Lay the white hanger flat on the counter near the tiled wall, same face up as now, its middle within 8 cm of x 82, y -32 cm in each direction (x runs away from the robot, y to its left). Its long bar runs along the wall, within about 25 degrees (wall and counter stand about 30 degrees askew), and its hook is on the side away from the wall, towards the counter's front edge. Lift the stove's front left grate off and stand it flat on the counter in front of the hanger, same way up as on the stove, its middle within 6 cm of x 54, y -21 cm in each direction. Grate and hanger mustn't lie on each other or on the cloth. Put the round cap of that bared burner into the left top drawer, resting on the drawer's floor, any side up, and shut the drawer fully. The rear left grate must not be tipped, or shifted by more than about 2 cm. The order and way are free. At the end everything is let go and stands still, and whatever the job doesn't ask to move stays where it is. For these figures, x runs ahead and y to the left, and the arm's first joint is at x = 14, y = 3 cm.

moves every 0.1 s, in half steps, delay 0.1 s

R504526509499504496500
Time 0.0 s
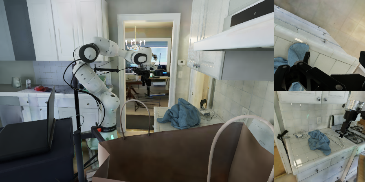C514 R519578564501599516465485592084e420504486

R509552518498508494500
R515594534497514490494
R518624544495520486494
R521646552495524484492
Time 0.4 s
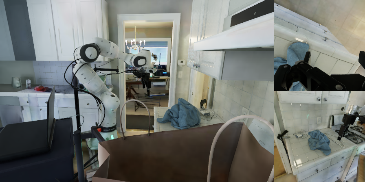C514 R520585567505599516467487594080e421503487

R524656552494526482500
R527660550494526482493
R531660549493526480500
R534660549494526482493
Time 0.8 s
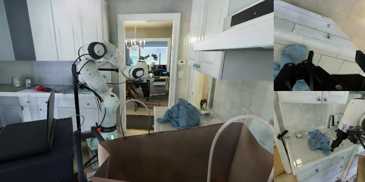C514 R523608575516598512478492597071e429500496

R533660555494526482500
R531662559496526485493
R524640557500522490500
R523616558505520494500e700524539
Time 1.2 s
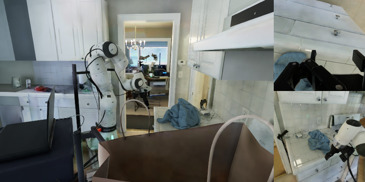C514 R526631580529596503488500599063e446499510

R526606565508520494500e711540520
R528588561508518494500e687546514
R532612566504520492500e699570530
R536630565502524489492
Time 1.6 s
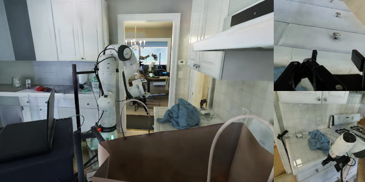C514 R527645585534594502495500600062e469502515

R537648570499526488492
R533640568499524488493
R529626563500520490500
R526584545500514493500
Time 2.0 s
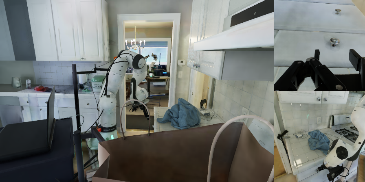C514 R530663592540592497506500600053e491513522

R524548529501508494500
R523518518501504494500
R521502512501502494500
R518496507
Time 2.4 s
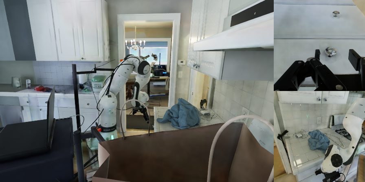C514 R531672596540592496510500599052e499521527

R515496506
R511498504
R507500502
hold
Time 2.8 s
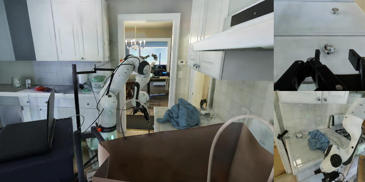C514 R533671597542591496511500599052e499522528

hold
hold
hold
R516526498
R534552495
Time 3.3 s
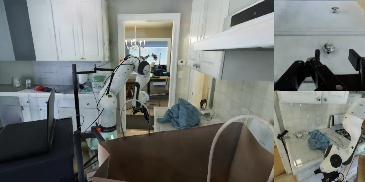C514 R533671597542590495511500599052e499522528

R542568493
R544578495
R536572501
R528562507
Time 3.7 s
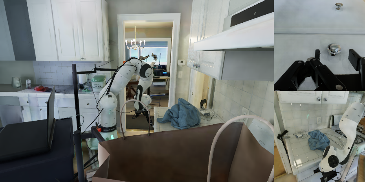C514 R540679594543590495511501599052e504528529

R516540511502500503460
R506520511502500503460
R500506510503500500460
R499498508503500500460
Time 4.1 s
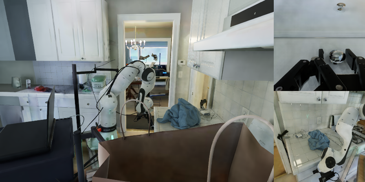C514 R543686595542590495511501599036e508533530

R498498501501500502469
R496496498501500502470
R496496498501500502470
R495496496501500502470
R496496498
R496496498
R496496498
R496496498
R463496500
R429496505
R383496510
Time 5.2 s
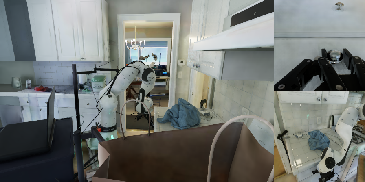C514 R542686595543590495511500599031e508534531

R339496515
R310496519
R295496519
R295496519
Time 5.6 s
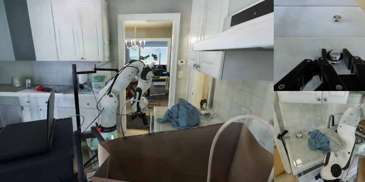C514 R526686597544590495511500599031e504532535

R301496520
R310496519
R314496518e443492554
R335496515e447496549
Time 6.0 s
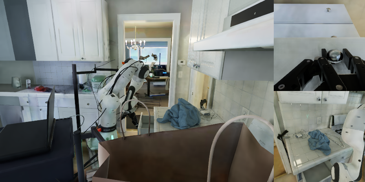C514 R500686600544590495511500599031e497530542

R354496514
R399496508
R440496502
R473496500
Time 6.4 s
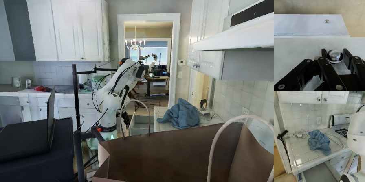C514 R481686602543590496510499599031e491530549

R490496497
R493496498497502502522
R493496498497502502522
R493496498497502502522
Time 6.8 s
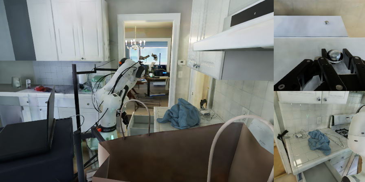C514 R479686603543590496511499599034e490530549

R498496497498500501515
R502500496498498501507
R505502496
R504502495
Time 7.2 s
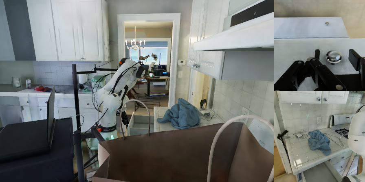C514 R479685603542591496512500599053e490530549

hold
hold
hold
hold
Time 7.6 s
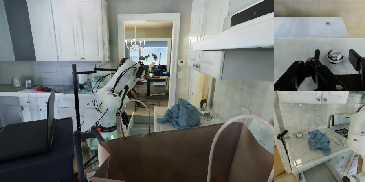C514 R479685602542591495511500599053e491530549

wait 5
R492468503
R484436502
R484388489501498502500
R494346475501494502500
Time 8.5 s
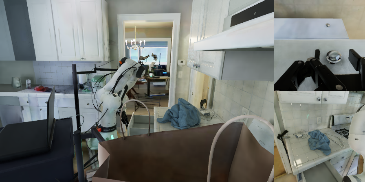C514 R476682603540591495511501599053e489527546

R513320450500490503500
R531310427500486503500e282326330
R563326396500484500500e198346323
R589344375501484494500e151390320
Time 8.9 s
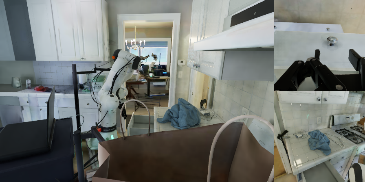C514 R472661600530595495507504600053e477511531

R627364362506484488500e178430327
R657368359511484482500e225462323
R670378357515484484500e287486327
R658396353514484489500e349500340
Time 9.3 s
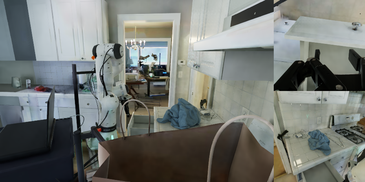C514 R485649581525596492500508600053e448499514

R633420354512484496500
R614442361508484501500
R604454368506484505500
R602460372504484509500
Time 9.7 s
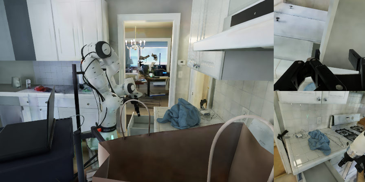C514 R507638559527596497493505600053e434499495

R608466368503484510500
R616468364500486510500
R618470370497486510500
R626470372496486508500
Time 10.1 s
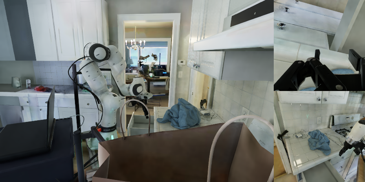C514 R523634540522598502486502599053e436500484

R635476373494486509500
R639484372494486512500
R643494374492488513493
R647500376494488515493
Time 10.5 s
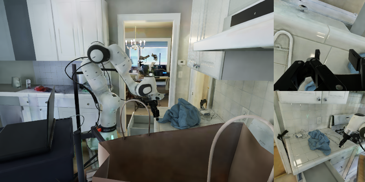C514 R541630521519598504478501598052e441500482

R650506384492486516492
R656508387491486514500
R660510389489486516495
R661512388488486514500
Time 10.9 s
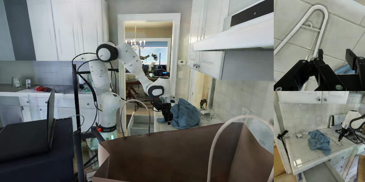C514 R560630503513599506473498596042e456499488

R666512388486484515495
R667512386486484515500
R664514386486484515495
R662516385488486514500
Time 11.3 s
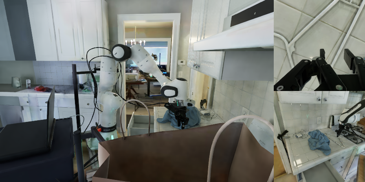C514 R581630487507600504466498594036e477503502

R640516404491488514500
R623516421494490512500
R588510455497492510500
R559504479499496506500
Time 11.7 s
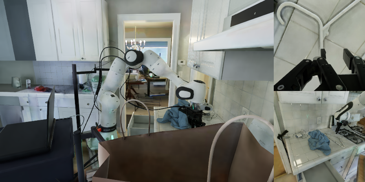C514 R598632472502600500461501592034e495513509

R536500498
R524494505
R518490507
R514490505
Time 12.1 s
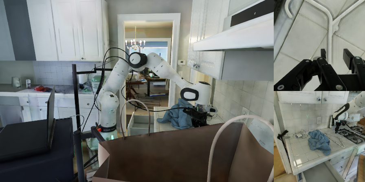C514 R602633470500600499460501591034e501518510

R512492503
R508496501
R504500499
hold
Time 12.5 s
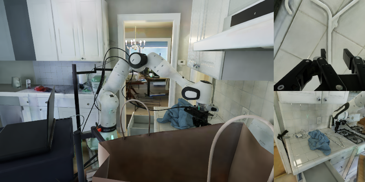C514 R604632471500600500460500592034e501518510

hold
hold
hold
hold
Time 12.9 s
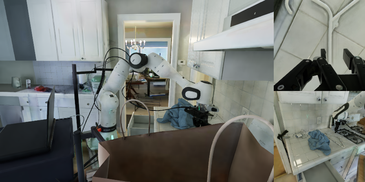C514 R604633471500600500460500592034e502519510

hold
R496528501
R493556500
R490578497
R490590493
R491580492
R492562493
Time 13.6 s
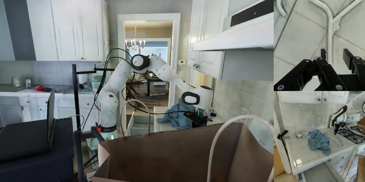C514 R603642471499600501460498592034e505522510

R496544495
R498534497
R498522497
R498514497
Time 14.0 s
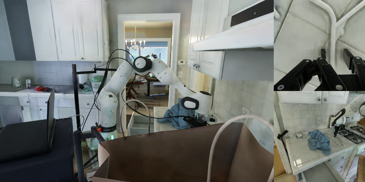C514 R602649471498600501461498592034e508525510

R498508497
R498508497
R495508496498500497467
R492506499499500498467
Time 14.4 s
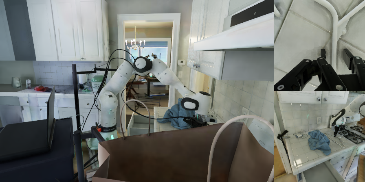C514 R603650470500600500460500592032e508525510

R490508500500500500470
R488508504501500502479
R488508504500500503487
R486508505500500503493
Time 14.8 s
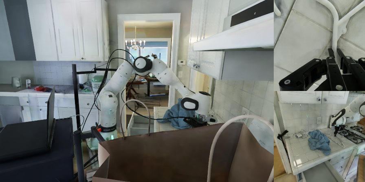C514 R604649470501600500460500592007e508525510

R486508505500500503493
R486508505500500503493
R486508505
R486508505
R486508505
R486508505
R486484505
R486460505
R486436505
R489414506
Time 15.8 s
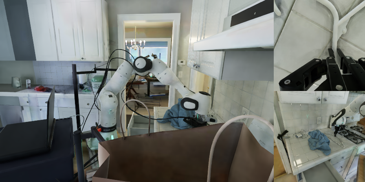C514 R603649470501600500460500592007e508524510

R491418504
R491434502
R490454500
R488470497
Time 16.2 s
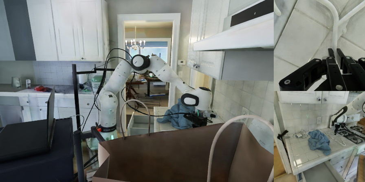C514 R604642471501600501458499591007e505521509

R489476496497504502493
R492474496497504502493
R494474499
R496478501
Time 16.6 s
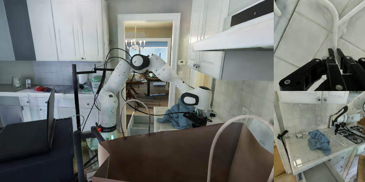C514 R603641470500600500459500591007e504520509

R497488500
hold
hold
R500506500
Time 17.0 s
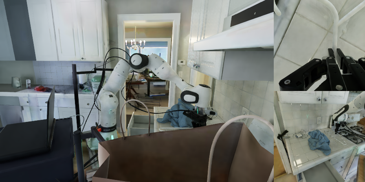C514 R602638470500600500460500592007e502519509

R503504500
R504502499
R504502499
R504502499
R504502499
R504502499
R504502499
R502500469500516500493
R501498437500532500493
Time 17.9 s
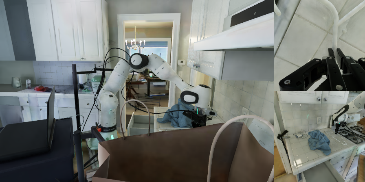C514 R602638470500600500461500592007e502519508

R497494398500552500493
R495494369500564500493
R498492360502570499493
R501494360503572500493
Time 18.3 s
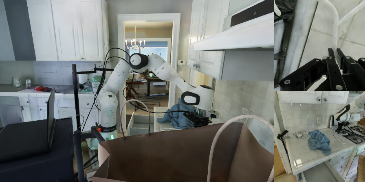C514 R599637456500600499484501599007e503519505

R506494366503574500493
R510496373503574500493
R519498404503574500493
R526500434503574500493
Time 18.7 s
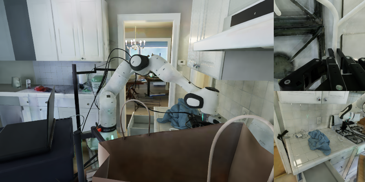C514 R597635436500600499521501598007e507522499

R531502472503574500493
R535504497503574500493
R534506515503574500493
R532504523501574502493
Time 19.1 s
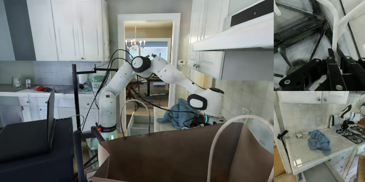C514 R599635431500600499556500583007e510526498

R531504532501574502493
R531502539500574500493
R532504543500574500493e520528540
R533504545502574499493e520528540
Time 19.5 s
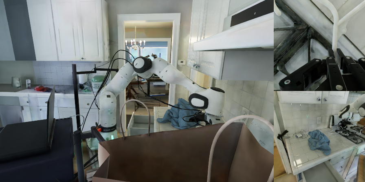C514 R603635436500600499582500557007e511527501

R547508570503554500493
R562510594501532502493
R576514613501516502493
R583516623500508500493
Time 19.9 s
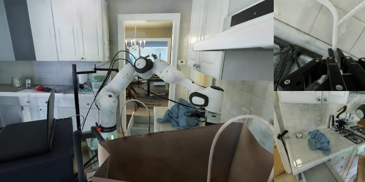C514 R608635447500600500594500534007e512530507

R587520625
R587522625
R585526619
R583528615
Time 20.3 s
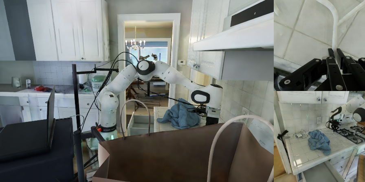C514 R619637467501600499595500532007e515534514

R574540597
R564552580
R546556553
R534556532
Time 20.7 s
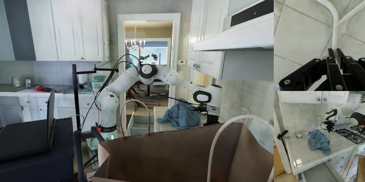C514 R628642482501600498595500532007e518541517

R525548517e525542484
R522540509e520534480
R520526503
R520514497
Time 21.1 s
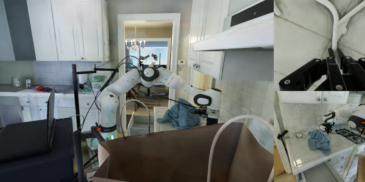C514 R630648485499600498595501532007e520546518

R518508497503502498521
R519508499502502499521
R517508500502502499520
R514510499502500499511
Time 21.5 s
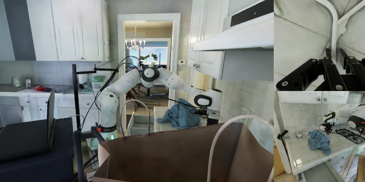C514 R630649485499600499595501531021e521546517

R512510499
R508508497
R504504499
hold
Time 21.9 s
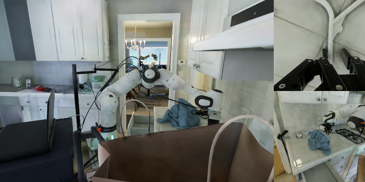C514 R632650485500600499595500531028e522548516

R497502502
R497502502
R497502502
R497502502
R497502502
R497502502
R497502502
R497502502
R497502502
R497502502
R497502502
R497502502
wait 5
R496470501
R494438499
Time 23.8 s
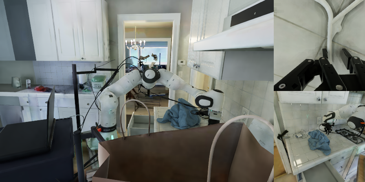C514 R632650485500600500595500531028e522548516

R469414471500506500500
R443392440499510498500
R407404405500516497494
R374426387503520498494
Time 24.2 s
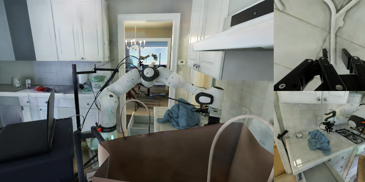C514 R630643481499600498596501529027e520544516

R354450379504520499493
R349466380505516496500
R349474383504516495494e419390465
R350476387502514493500e419396461
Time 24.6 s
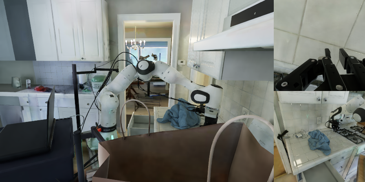C514 R612637461497600499599503516018e513532513

R350474392502514493494
R354472394504514492500
R358472391504514492494
R359474390504514492500
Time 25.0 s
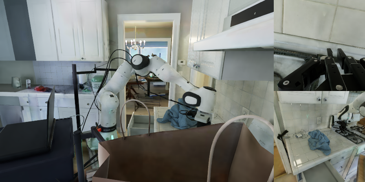C514 R592636443496600498600504505011e506523509

R361476389504514492494
R362476388503514490500
R368478392503514490495e431444437
R373480395503512490500
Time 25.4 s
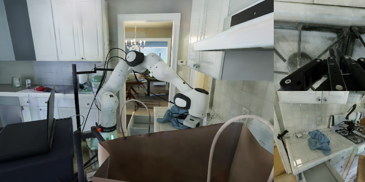C514 R572634424495600498600505495004e500517503

R393482412503510490500
R411482427503508490500
R445484459503502490500
R471486481501498492500
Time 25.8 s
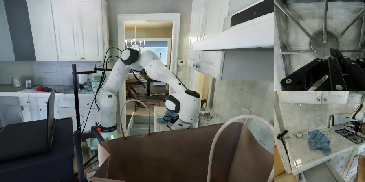C514 R556633410496600500599504486002e496513496

R488490497500494493490
R494490499500494493498
R494490499500494493499
R496490501500494493500
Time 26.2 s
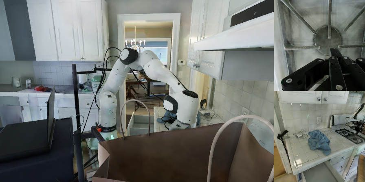C514 R554632408497600500599503485000e495513495

R494492502500494493500
R495492504501496494500
R498496504
R500498503
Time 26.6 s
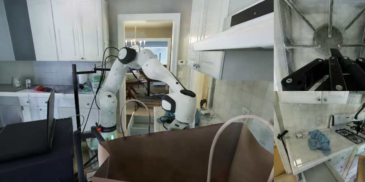C514 R554631408499600500599501488000e493511494

hold
hold
R500504497
R500502497
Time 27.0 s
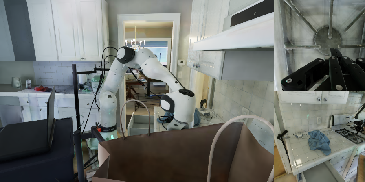C514 R554631409500600501599500488000e492510494

R500502497
R500502497
R499502496
R499502496
R499502496
R497530492498504501500
R493558490498506501500
R491574492498506501500
R491580492500506500500
R496572491
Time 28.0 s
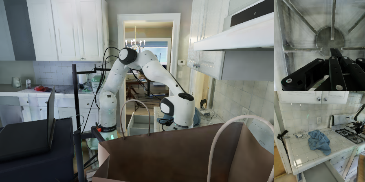C514 R552639408499600499599501486000e496513494

R500560493
R502552493
R506546495
R506532495
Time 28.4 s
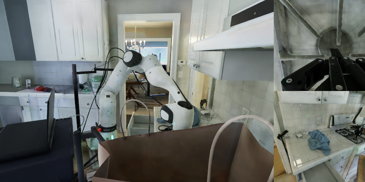C514 R551646408498600499599502485000e500517493

R506518495
R508508494
R509502496
R511502494504500495540
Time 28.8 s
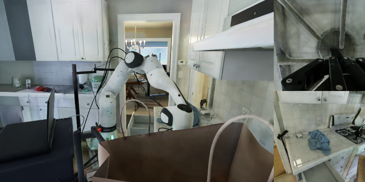C514 R551650408497600499599502485000e502518493

R509502496504500495540
R509500496502500496540
R502500496502500499540
R498502497500500500540
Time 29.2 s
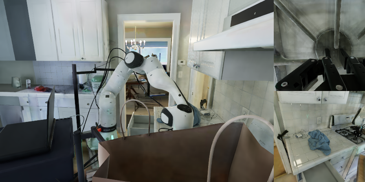C514 R553649408500600500599500485019e502518492

R498502497500500500540
R498502497500500500540
R498502497500502500540
R498502497500502500540
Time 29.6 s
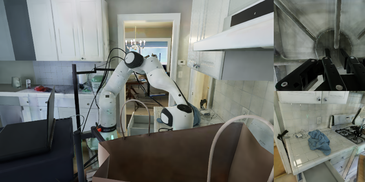C514 R553649408500600500599500485019e502518492

R497502500500502500540
R497502500501500502540
R498478501501500502540
R498454501501500502540
R498430501501500502540
R501406502500500500540
R511410504500502497540
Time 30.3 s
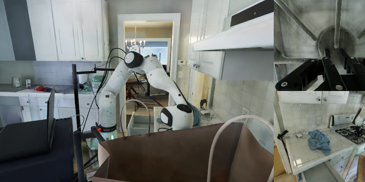C514 R551648407498600500599502486019e502518492

R517420510501502494540
R518436514502502493540
R515448514502502496540
R512454513502504496540
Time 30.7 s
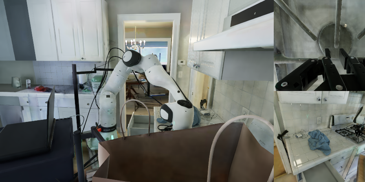C514 R551643406498600499599501486019e499516493

R512454513500504497540
R514458512502502496540
R513466510502502496540
R508480507502500496540
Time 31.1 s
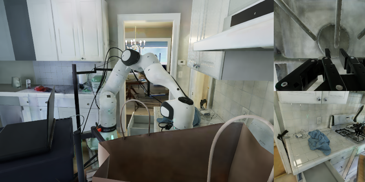C514 R552639407498600499599501485019e497514494

R503492500500500497540
R499502498500500500540
R497508500498500501540
R497510500500500503540
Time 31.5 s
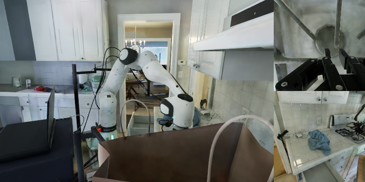C514 R553637408501600500599500485019e495512494

R499508498498500501540
R502506496498500501540
R505504496498500501540
R505504496498500501540
R504504495498500501540
R504502495498500501540
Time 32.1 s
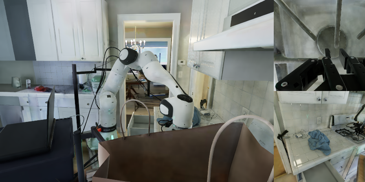C514 R552637408500600501599500485019e495512494

R504502495498500501540
R505500494499500498540
R505498494499500498540
R505498494499500498540
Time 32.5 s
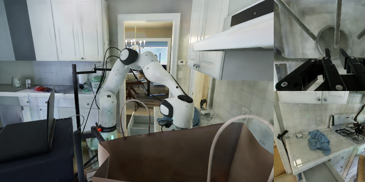C514 R552638408499600500599501485019e495513494

R504498495499500498540
R502500496499500498540
R500500497500500500540
R499500498500500500540
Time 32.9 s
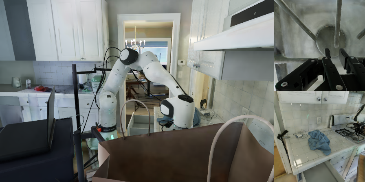C514 R552638408500600500599500485019e495513494

R500500500502500499540
R500500500502500499540
R504500529502500499540
R508500558502500499540
R516500603502498499540
R518498639502498499540
R513494662502496499540
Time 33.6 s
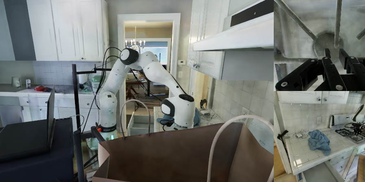C514 R555638413499600499599501485019e495512496

R508492673503496498540
R502494675505496496540
R499496670506496495540
R498498668506496495540
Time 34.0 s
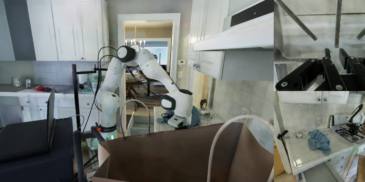C514 R560637436498600497599502486019e487508503

R499498667508496497540
R502500668509496496540
R505502668509496496540e427472442
R505506658508496497540e446480450
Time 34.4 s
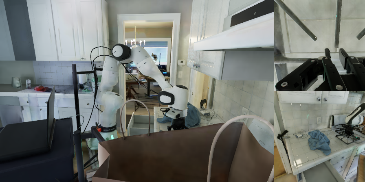C514 R563636458498600496599501488019e477503504

R503510649508496497540
R499528613508498497540
R495548578506498498540
R489556543504498499540
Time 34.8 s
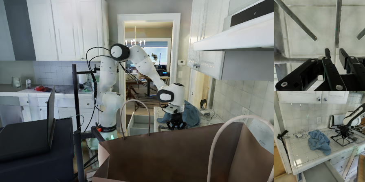C514 R565638478500600499599500488019e474502503

R487558517501496502540
R488552497497494502540
R490546493497494502540
R491532494498494501540
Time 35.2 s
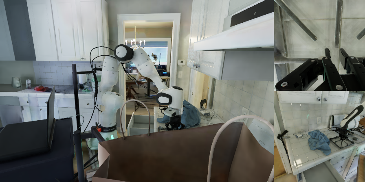C514 R565644482500600500599500487019e478504509

R494520499500494500540
R496510501502494499540
R495504504503494500540
R495504504503494500496
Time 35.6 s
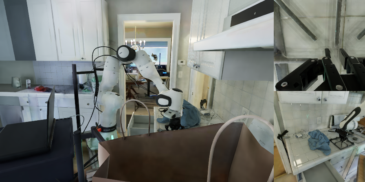C514 R564647481500600499599500487019e481505511

R495504504
R495504504
R495502504
R494502502
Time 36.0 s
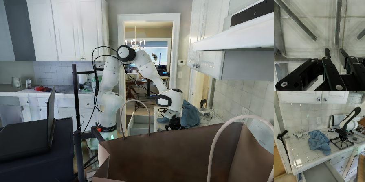C514 R564647481500600500599500489019e481505511

R494502502
R494502502
R490506503
R488506501
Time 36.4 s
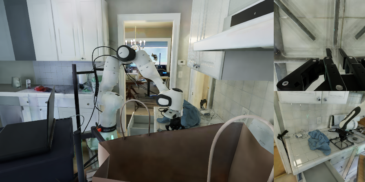C514 R565647482501600500599499490015e481505511

R488506501
R488506501
R488506501
R488506501
R488506501
R493504500
R496502501
hold
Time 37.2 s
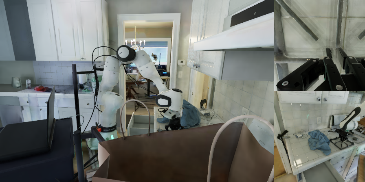C514 R564648482500600500599500489015e481505511

hold
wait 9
R501472502500500500492
R501446502500500500492
R501422494500500500493
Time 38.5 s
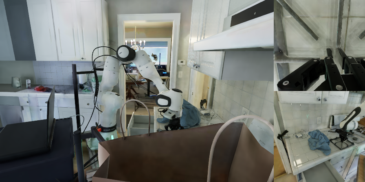C514 R563647481499600500600501490010e480505510

R504410492
R499430456505500496511
R495452419506496495511
R490474376506492495526
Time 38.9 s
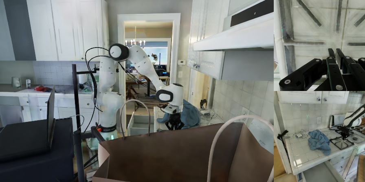C514 R562637476498600499600502492011e472501500

R487488345500486497518
R489496327496482498530
R494496313492480499523
R496498306487480502530
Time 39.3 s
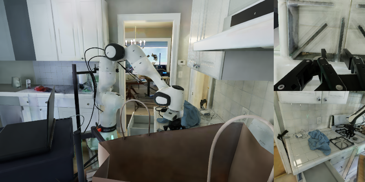C514 R557636456501600506600499498036e471501495

R498502305485480504522
R498506310486480505527
R496508314488480507519
R501510337490482507519
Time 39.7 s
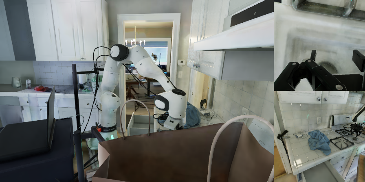C514 R553636429503600504600496507069e481505496

R505510359492484509511
R514510408493488508508
R521510445493492508500
R523510471495496506500
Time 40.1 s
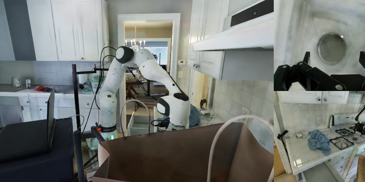C514 R550636411502600503599497514084e490509493

R524510482494498505500
R521508485494498505500
R519506481495498504500
R514504482
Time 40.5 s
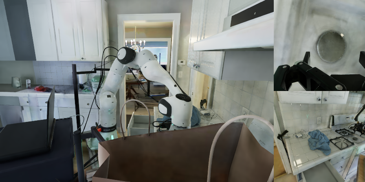C514 R552637410501600502599499515084e492511493

R509504486
R504502492
hold
hold
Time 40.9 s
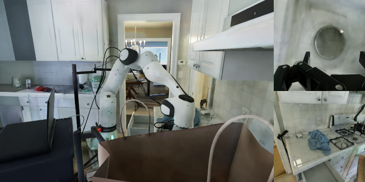C514 R553638408499600500599501516084e495513493

R500496503
R498496504
R498498504
R498498504
R498498504
R498498504
R498498504
R498498504
R498522504
R498548504
R497570502
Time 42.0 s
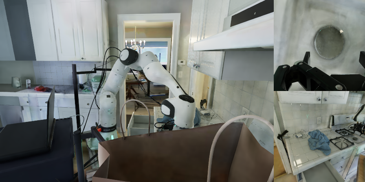C514 R554638409500600501599500515084e496513493

R495586494
R495582486492500503500
R495572484491500504500
R495556484491498504500
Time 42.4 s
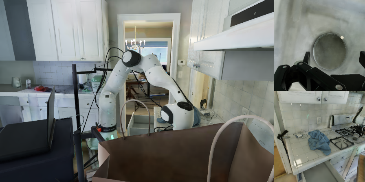C514 R553647410501600503599498515084e499516491

R498544484492498503500
R500538483493498500500
R500536483493498500500
R500528483493498500500
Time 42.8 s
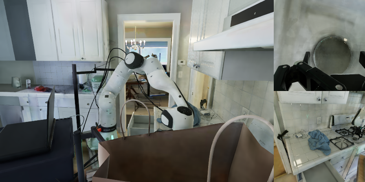C514 R553653410500600503599499515084e502519491

R500522483494498502500
R500518483494498502500
R501514484494500502500
R503514483494500502460
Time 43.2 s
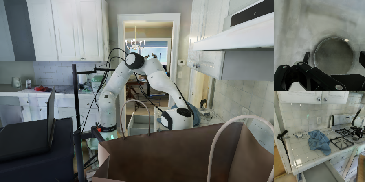C514 R553654410501600503599499515084e503520490

R503514483494500502460
R501512484494498502460
R502510489494498502460
R498510491496500501460
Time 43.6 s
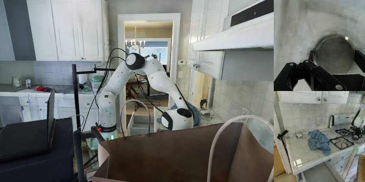C514 R553655409501600501599499515070e504520490

R498510494497500502460
R496510495497500502460
R496510495
R496510495
R496510495
R496510495
R496482495
R496454495
R496426495
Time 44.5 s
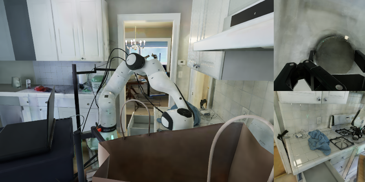C514 R553654409501600501599499515070e504520491

R497404500
R498416511
R497438520504504499490
R491462522507504500490
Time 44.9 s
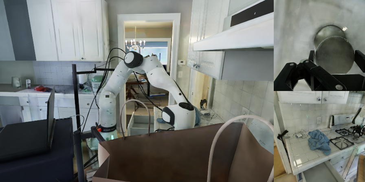C514 R554646406500600497599500517070e501518492

R487476522507504502490
R485482521505504504490
R487482520505504504490
R490482517
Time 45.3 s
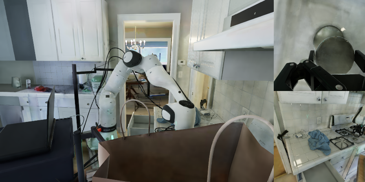C514 R554644406500600498599500517070e500516492

R494486515
R493492510
R495498506
R497502502
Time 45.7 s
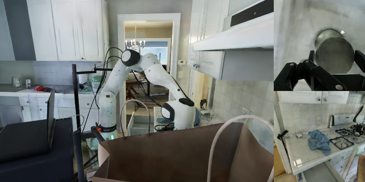C514 R553642408500600500599500515070e498515493

hold
R500502497
R502502496
R502502496
R502502496
R502502496
R502502496
R502502496
R502502496
R496492528497492500490
R491484559497486500490
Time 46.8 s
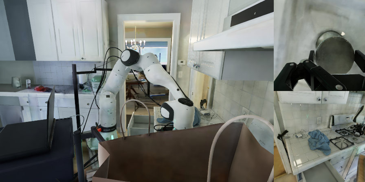C514 R553642409499600501599501515070e496514493

R481470609499478498490
R473458649502474496490
R468454675505470494490
R474468646510478490490
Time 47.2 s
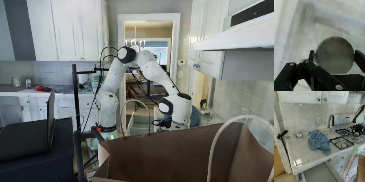C514 R551638420494600494596507526070e488509497

R475478648518480487490
R480488617518484487490
R478484635515478486490
R479480663516472485490
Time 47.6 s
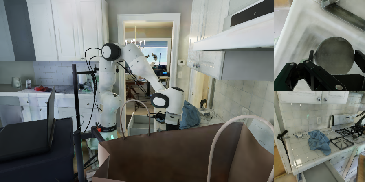C514 R546635437494600494593508537070e466501489

R478482688515468486490
R471482696513466490490e378508453
R462488695510464493490e405508473
R456494687506464498490
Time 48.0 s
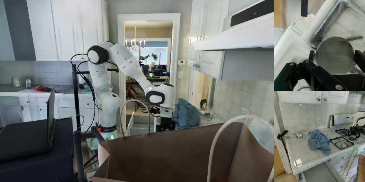C514 R544634464499600498585502553070e449500478

R453500679504464499490
R452504674503464500490
R455504675502464499490
R458506678502464499490
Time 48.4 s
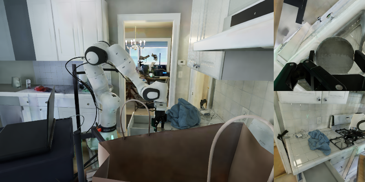C514 R538635491499600499573501568070e444501477

R460508679503464498490
R462510680503464498490
R462510680503466500490
R462512680501466502490
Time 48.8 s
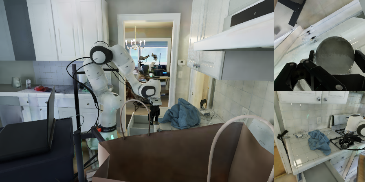C514 R532636518501600499558500582070e446500479

R465518678500466503490
R469520677500466503490
R475520678497466502490
R480522679497464502490
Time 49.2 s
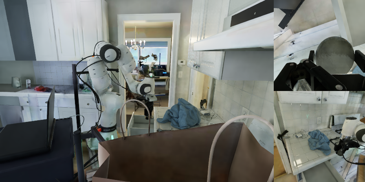C514 R524637546501600501542498591070e453499486

R483532679496462501490
R485544678496458501490
R489574660496460501490
R494598644496464501490
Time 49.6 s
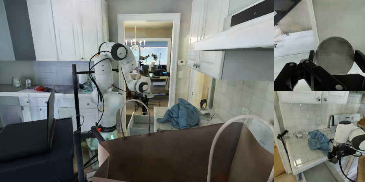C514 R519639572501600502524498597070e460499503

R502628608496474501490
R508648581494484499490
R514662549494490499490
R514668529496494501490e569592650
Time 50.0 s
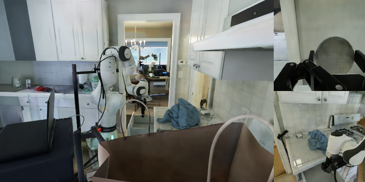C514 R516654588501600502513498599070e465504526

R516670515e581602629
R518668507
R518650507
R514634509
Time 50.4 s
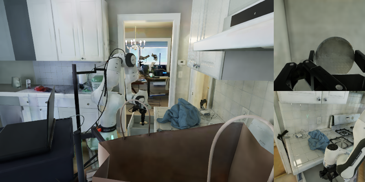C514 R516677589501600500511500599070e473516545

R511602512
R508576511
R507556510
R506544508
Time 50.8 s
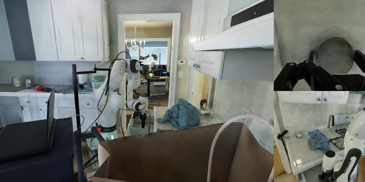C514 R517691589501600499511501599070e480527553

R505532506
R505522504
R505516504501500502514
R504512502501500502514
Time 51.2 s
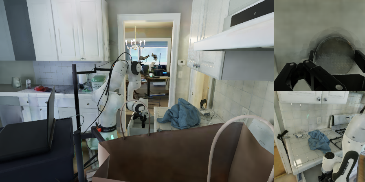C514 R517694590501600499511501599070e482530555

R502512503501500502514
R501512502501500502508
R500512500
R499510498
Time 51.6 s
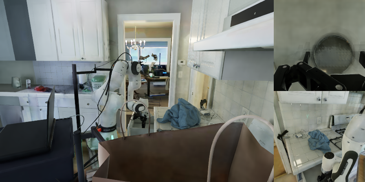C514 R518694591501600500511500599084e482530555

R500508497
R502504499
hold
hold
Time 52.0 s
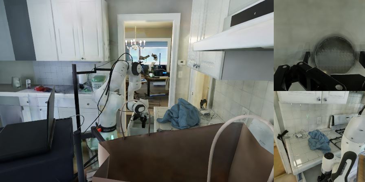C514 R518696590500600500511500599084e483531556

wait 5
R497466500
R494434499
R490384500
R482342493
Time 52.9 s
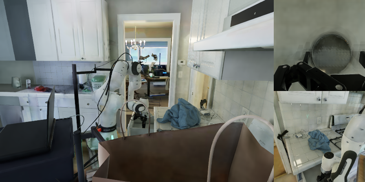C514 R519693592501600501511499599084e482529554

R469310488
R458294484
R422316485496502498500
R393342490495504494500
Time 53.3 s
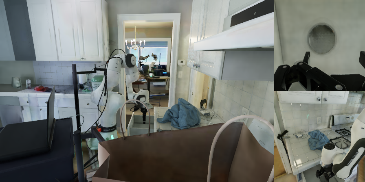C514 R519670595502600501509499600084e471515544

R358398496494504485500
R338442503495504479500
R332476505495506476500
R337492509495506476500
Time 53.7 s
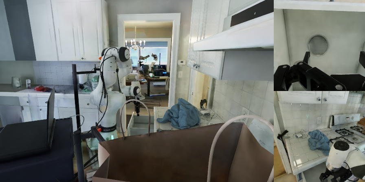C514 R501654599511599500508499600084e459504530

R348502513497508472500
R360508516495508469500
R394544511496508468500
R427582509495506466500
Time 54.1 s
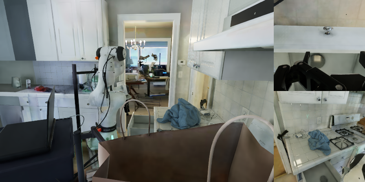C514 R477655602523597499508499600084e452504531

R479620505495506469500
R515644506496506471500
R536658508497504472500
R544662509498502474500e426632649
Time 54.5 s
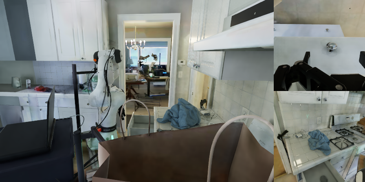C514 R469669602535594496510501599084e444511544

R550644510499500476500e430632627
R552624514501500477500
R564582512503500483500
R571548512503500488500
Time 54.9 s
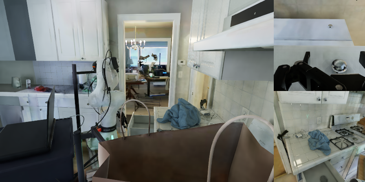C514 R475689600543590493511503599084e436527561

R589518509504498492500e487544530
R600502503505500494500e501530522
R620496498504498495500
R643494489501496494500
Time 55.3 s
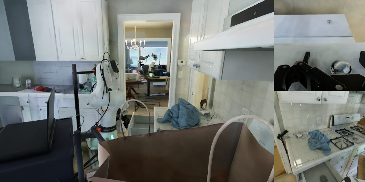C514 R485694601544589494512500599084e436534567

R667494484498496494500
R681494483498496494500
R686494482498496494500
R684496483498496494500
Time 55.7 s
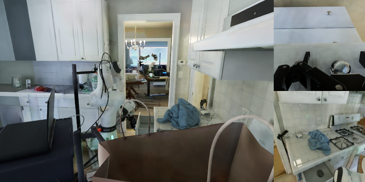C514 R504694599544590495512499599084e442538569

R677496484498496494500
R670496484498496494500
R646496486498496494500
R626496489496496495500
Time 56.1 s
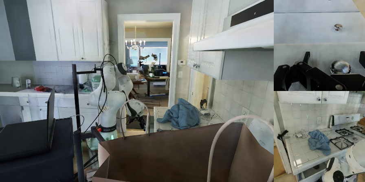C514 R527694597545589495512499599084e455542572

R594496493
R569496496e537514500
R552498499e524512499
R543498501
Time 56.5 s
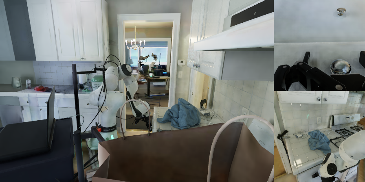C514 R540694595546589495512500599084e464544571

R540500500
R544500499
R540498500
R534498499
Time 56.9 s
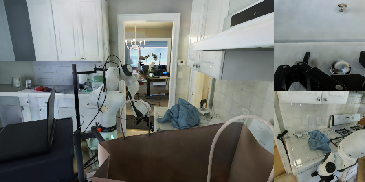C514 R543694595546589494511500599084e466544571

R527498503
R520498503
R517498503
R517498503
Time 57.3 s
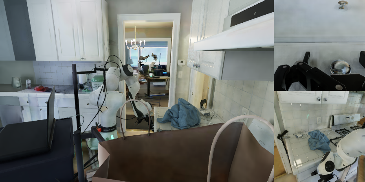C514 R545694594546589494511500599084e467545571

R517498503
R516498501
R513498500
R513498500
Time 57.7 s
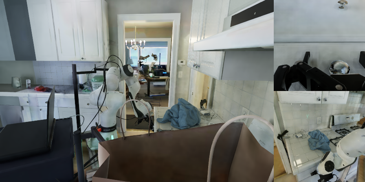C514 R546694595546589495511500599084e467545571

R513498500
R513498500
R512496499
R512496499
R512496499
R512496499
R512496499
R512496499
R491480502
R472466503
R448432506
R425400506
R407376499
R396362487
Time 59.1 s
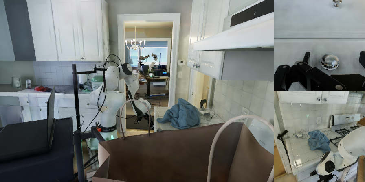C514 R544688599548588496510500600084e465540569

R399374478
R406388470499504506500
R422426465499502506500
R438456464498502507500
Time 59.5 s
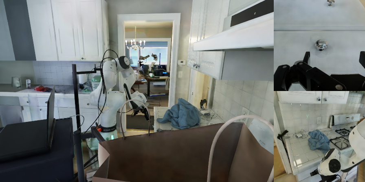C514 R536671601549587496510499599084e460525559

R451480464496502505500
R458492467
R460496473
R462496476
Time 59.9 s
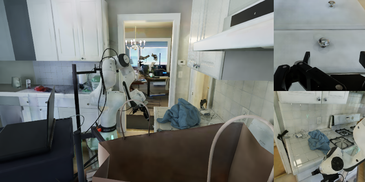C514 R534668599548588496510499599084e459520555

R466494481
R476492488
R487492492
R498496497
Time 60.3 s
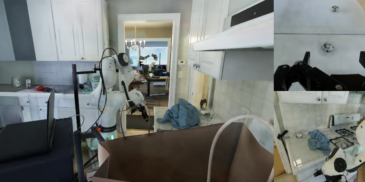C514 R529668597547588494510501599084e458519553

R504498499
R506502501
R505504504
R502504503
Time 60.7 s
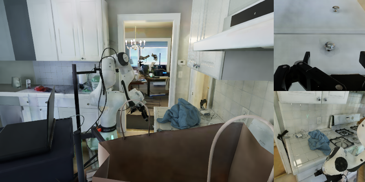C514 R529667596546588494511501599084e458517552

R502504503
R504504505
R504504505
R504504505
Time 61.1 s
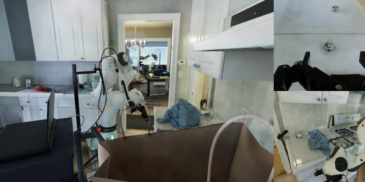C514 R529667596547588494511501599084e458518552

R504504505
R504504505
R504504505
R502504503
R502504503
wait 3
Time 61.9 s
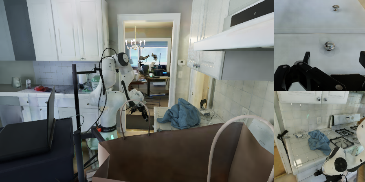C514 R529667596547588494511501599084e458518553

hold
hold
hold
hold
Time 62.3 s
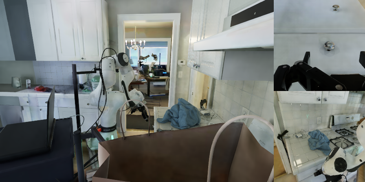C514 R529667597547588494511501599084e458518553

done
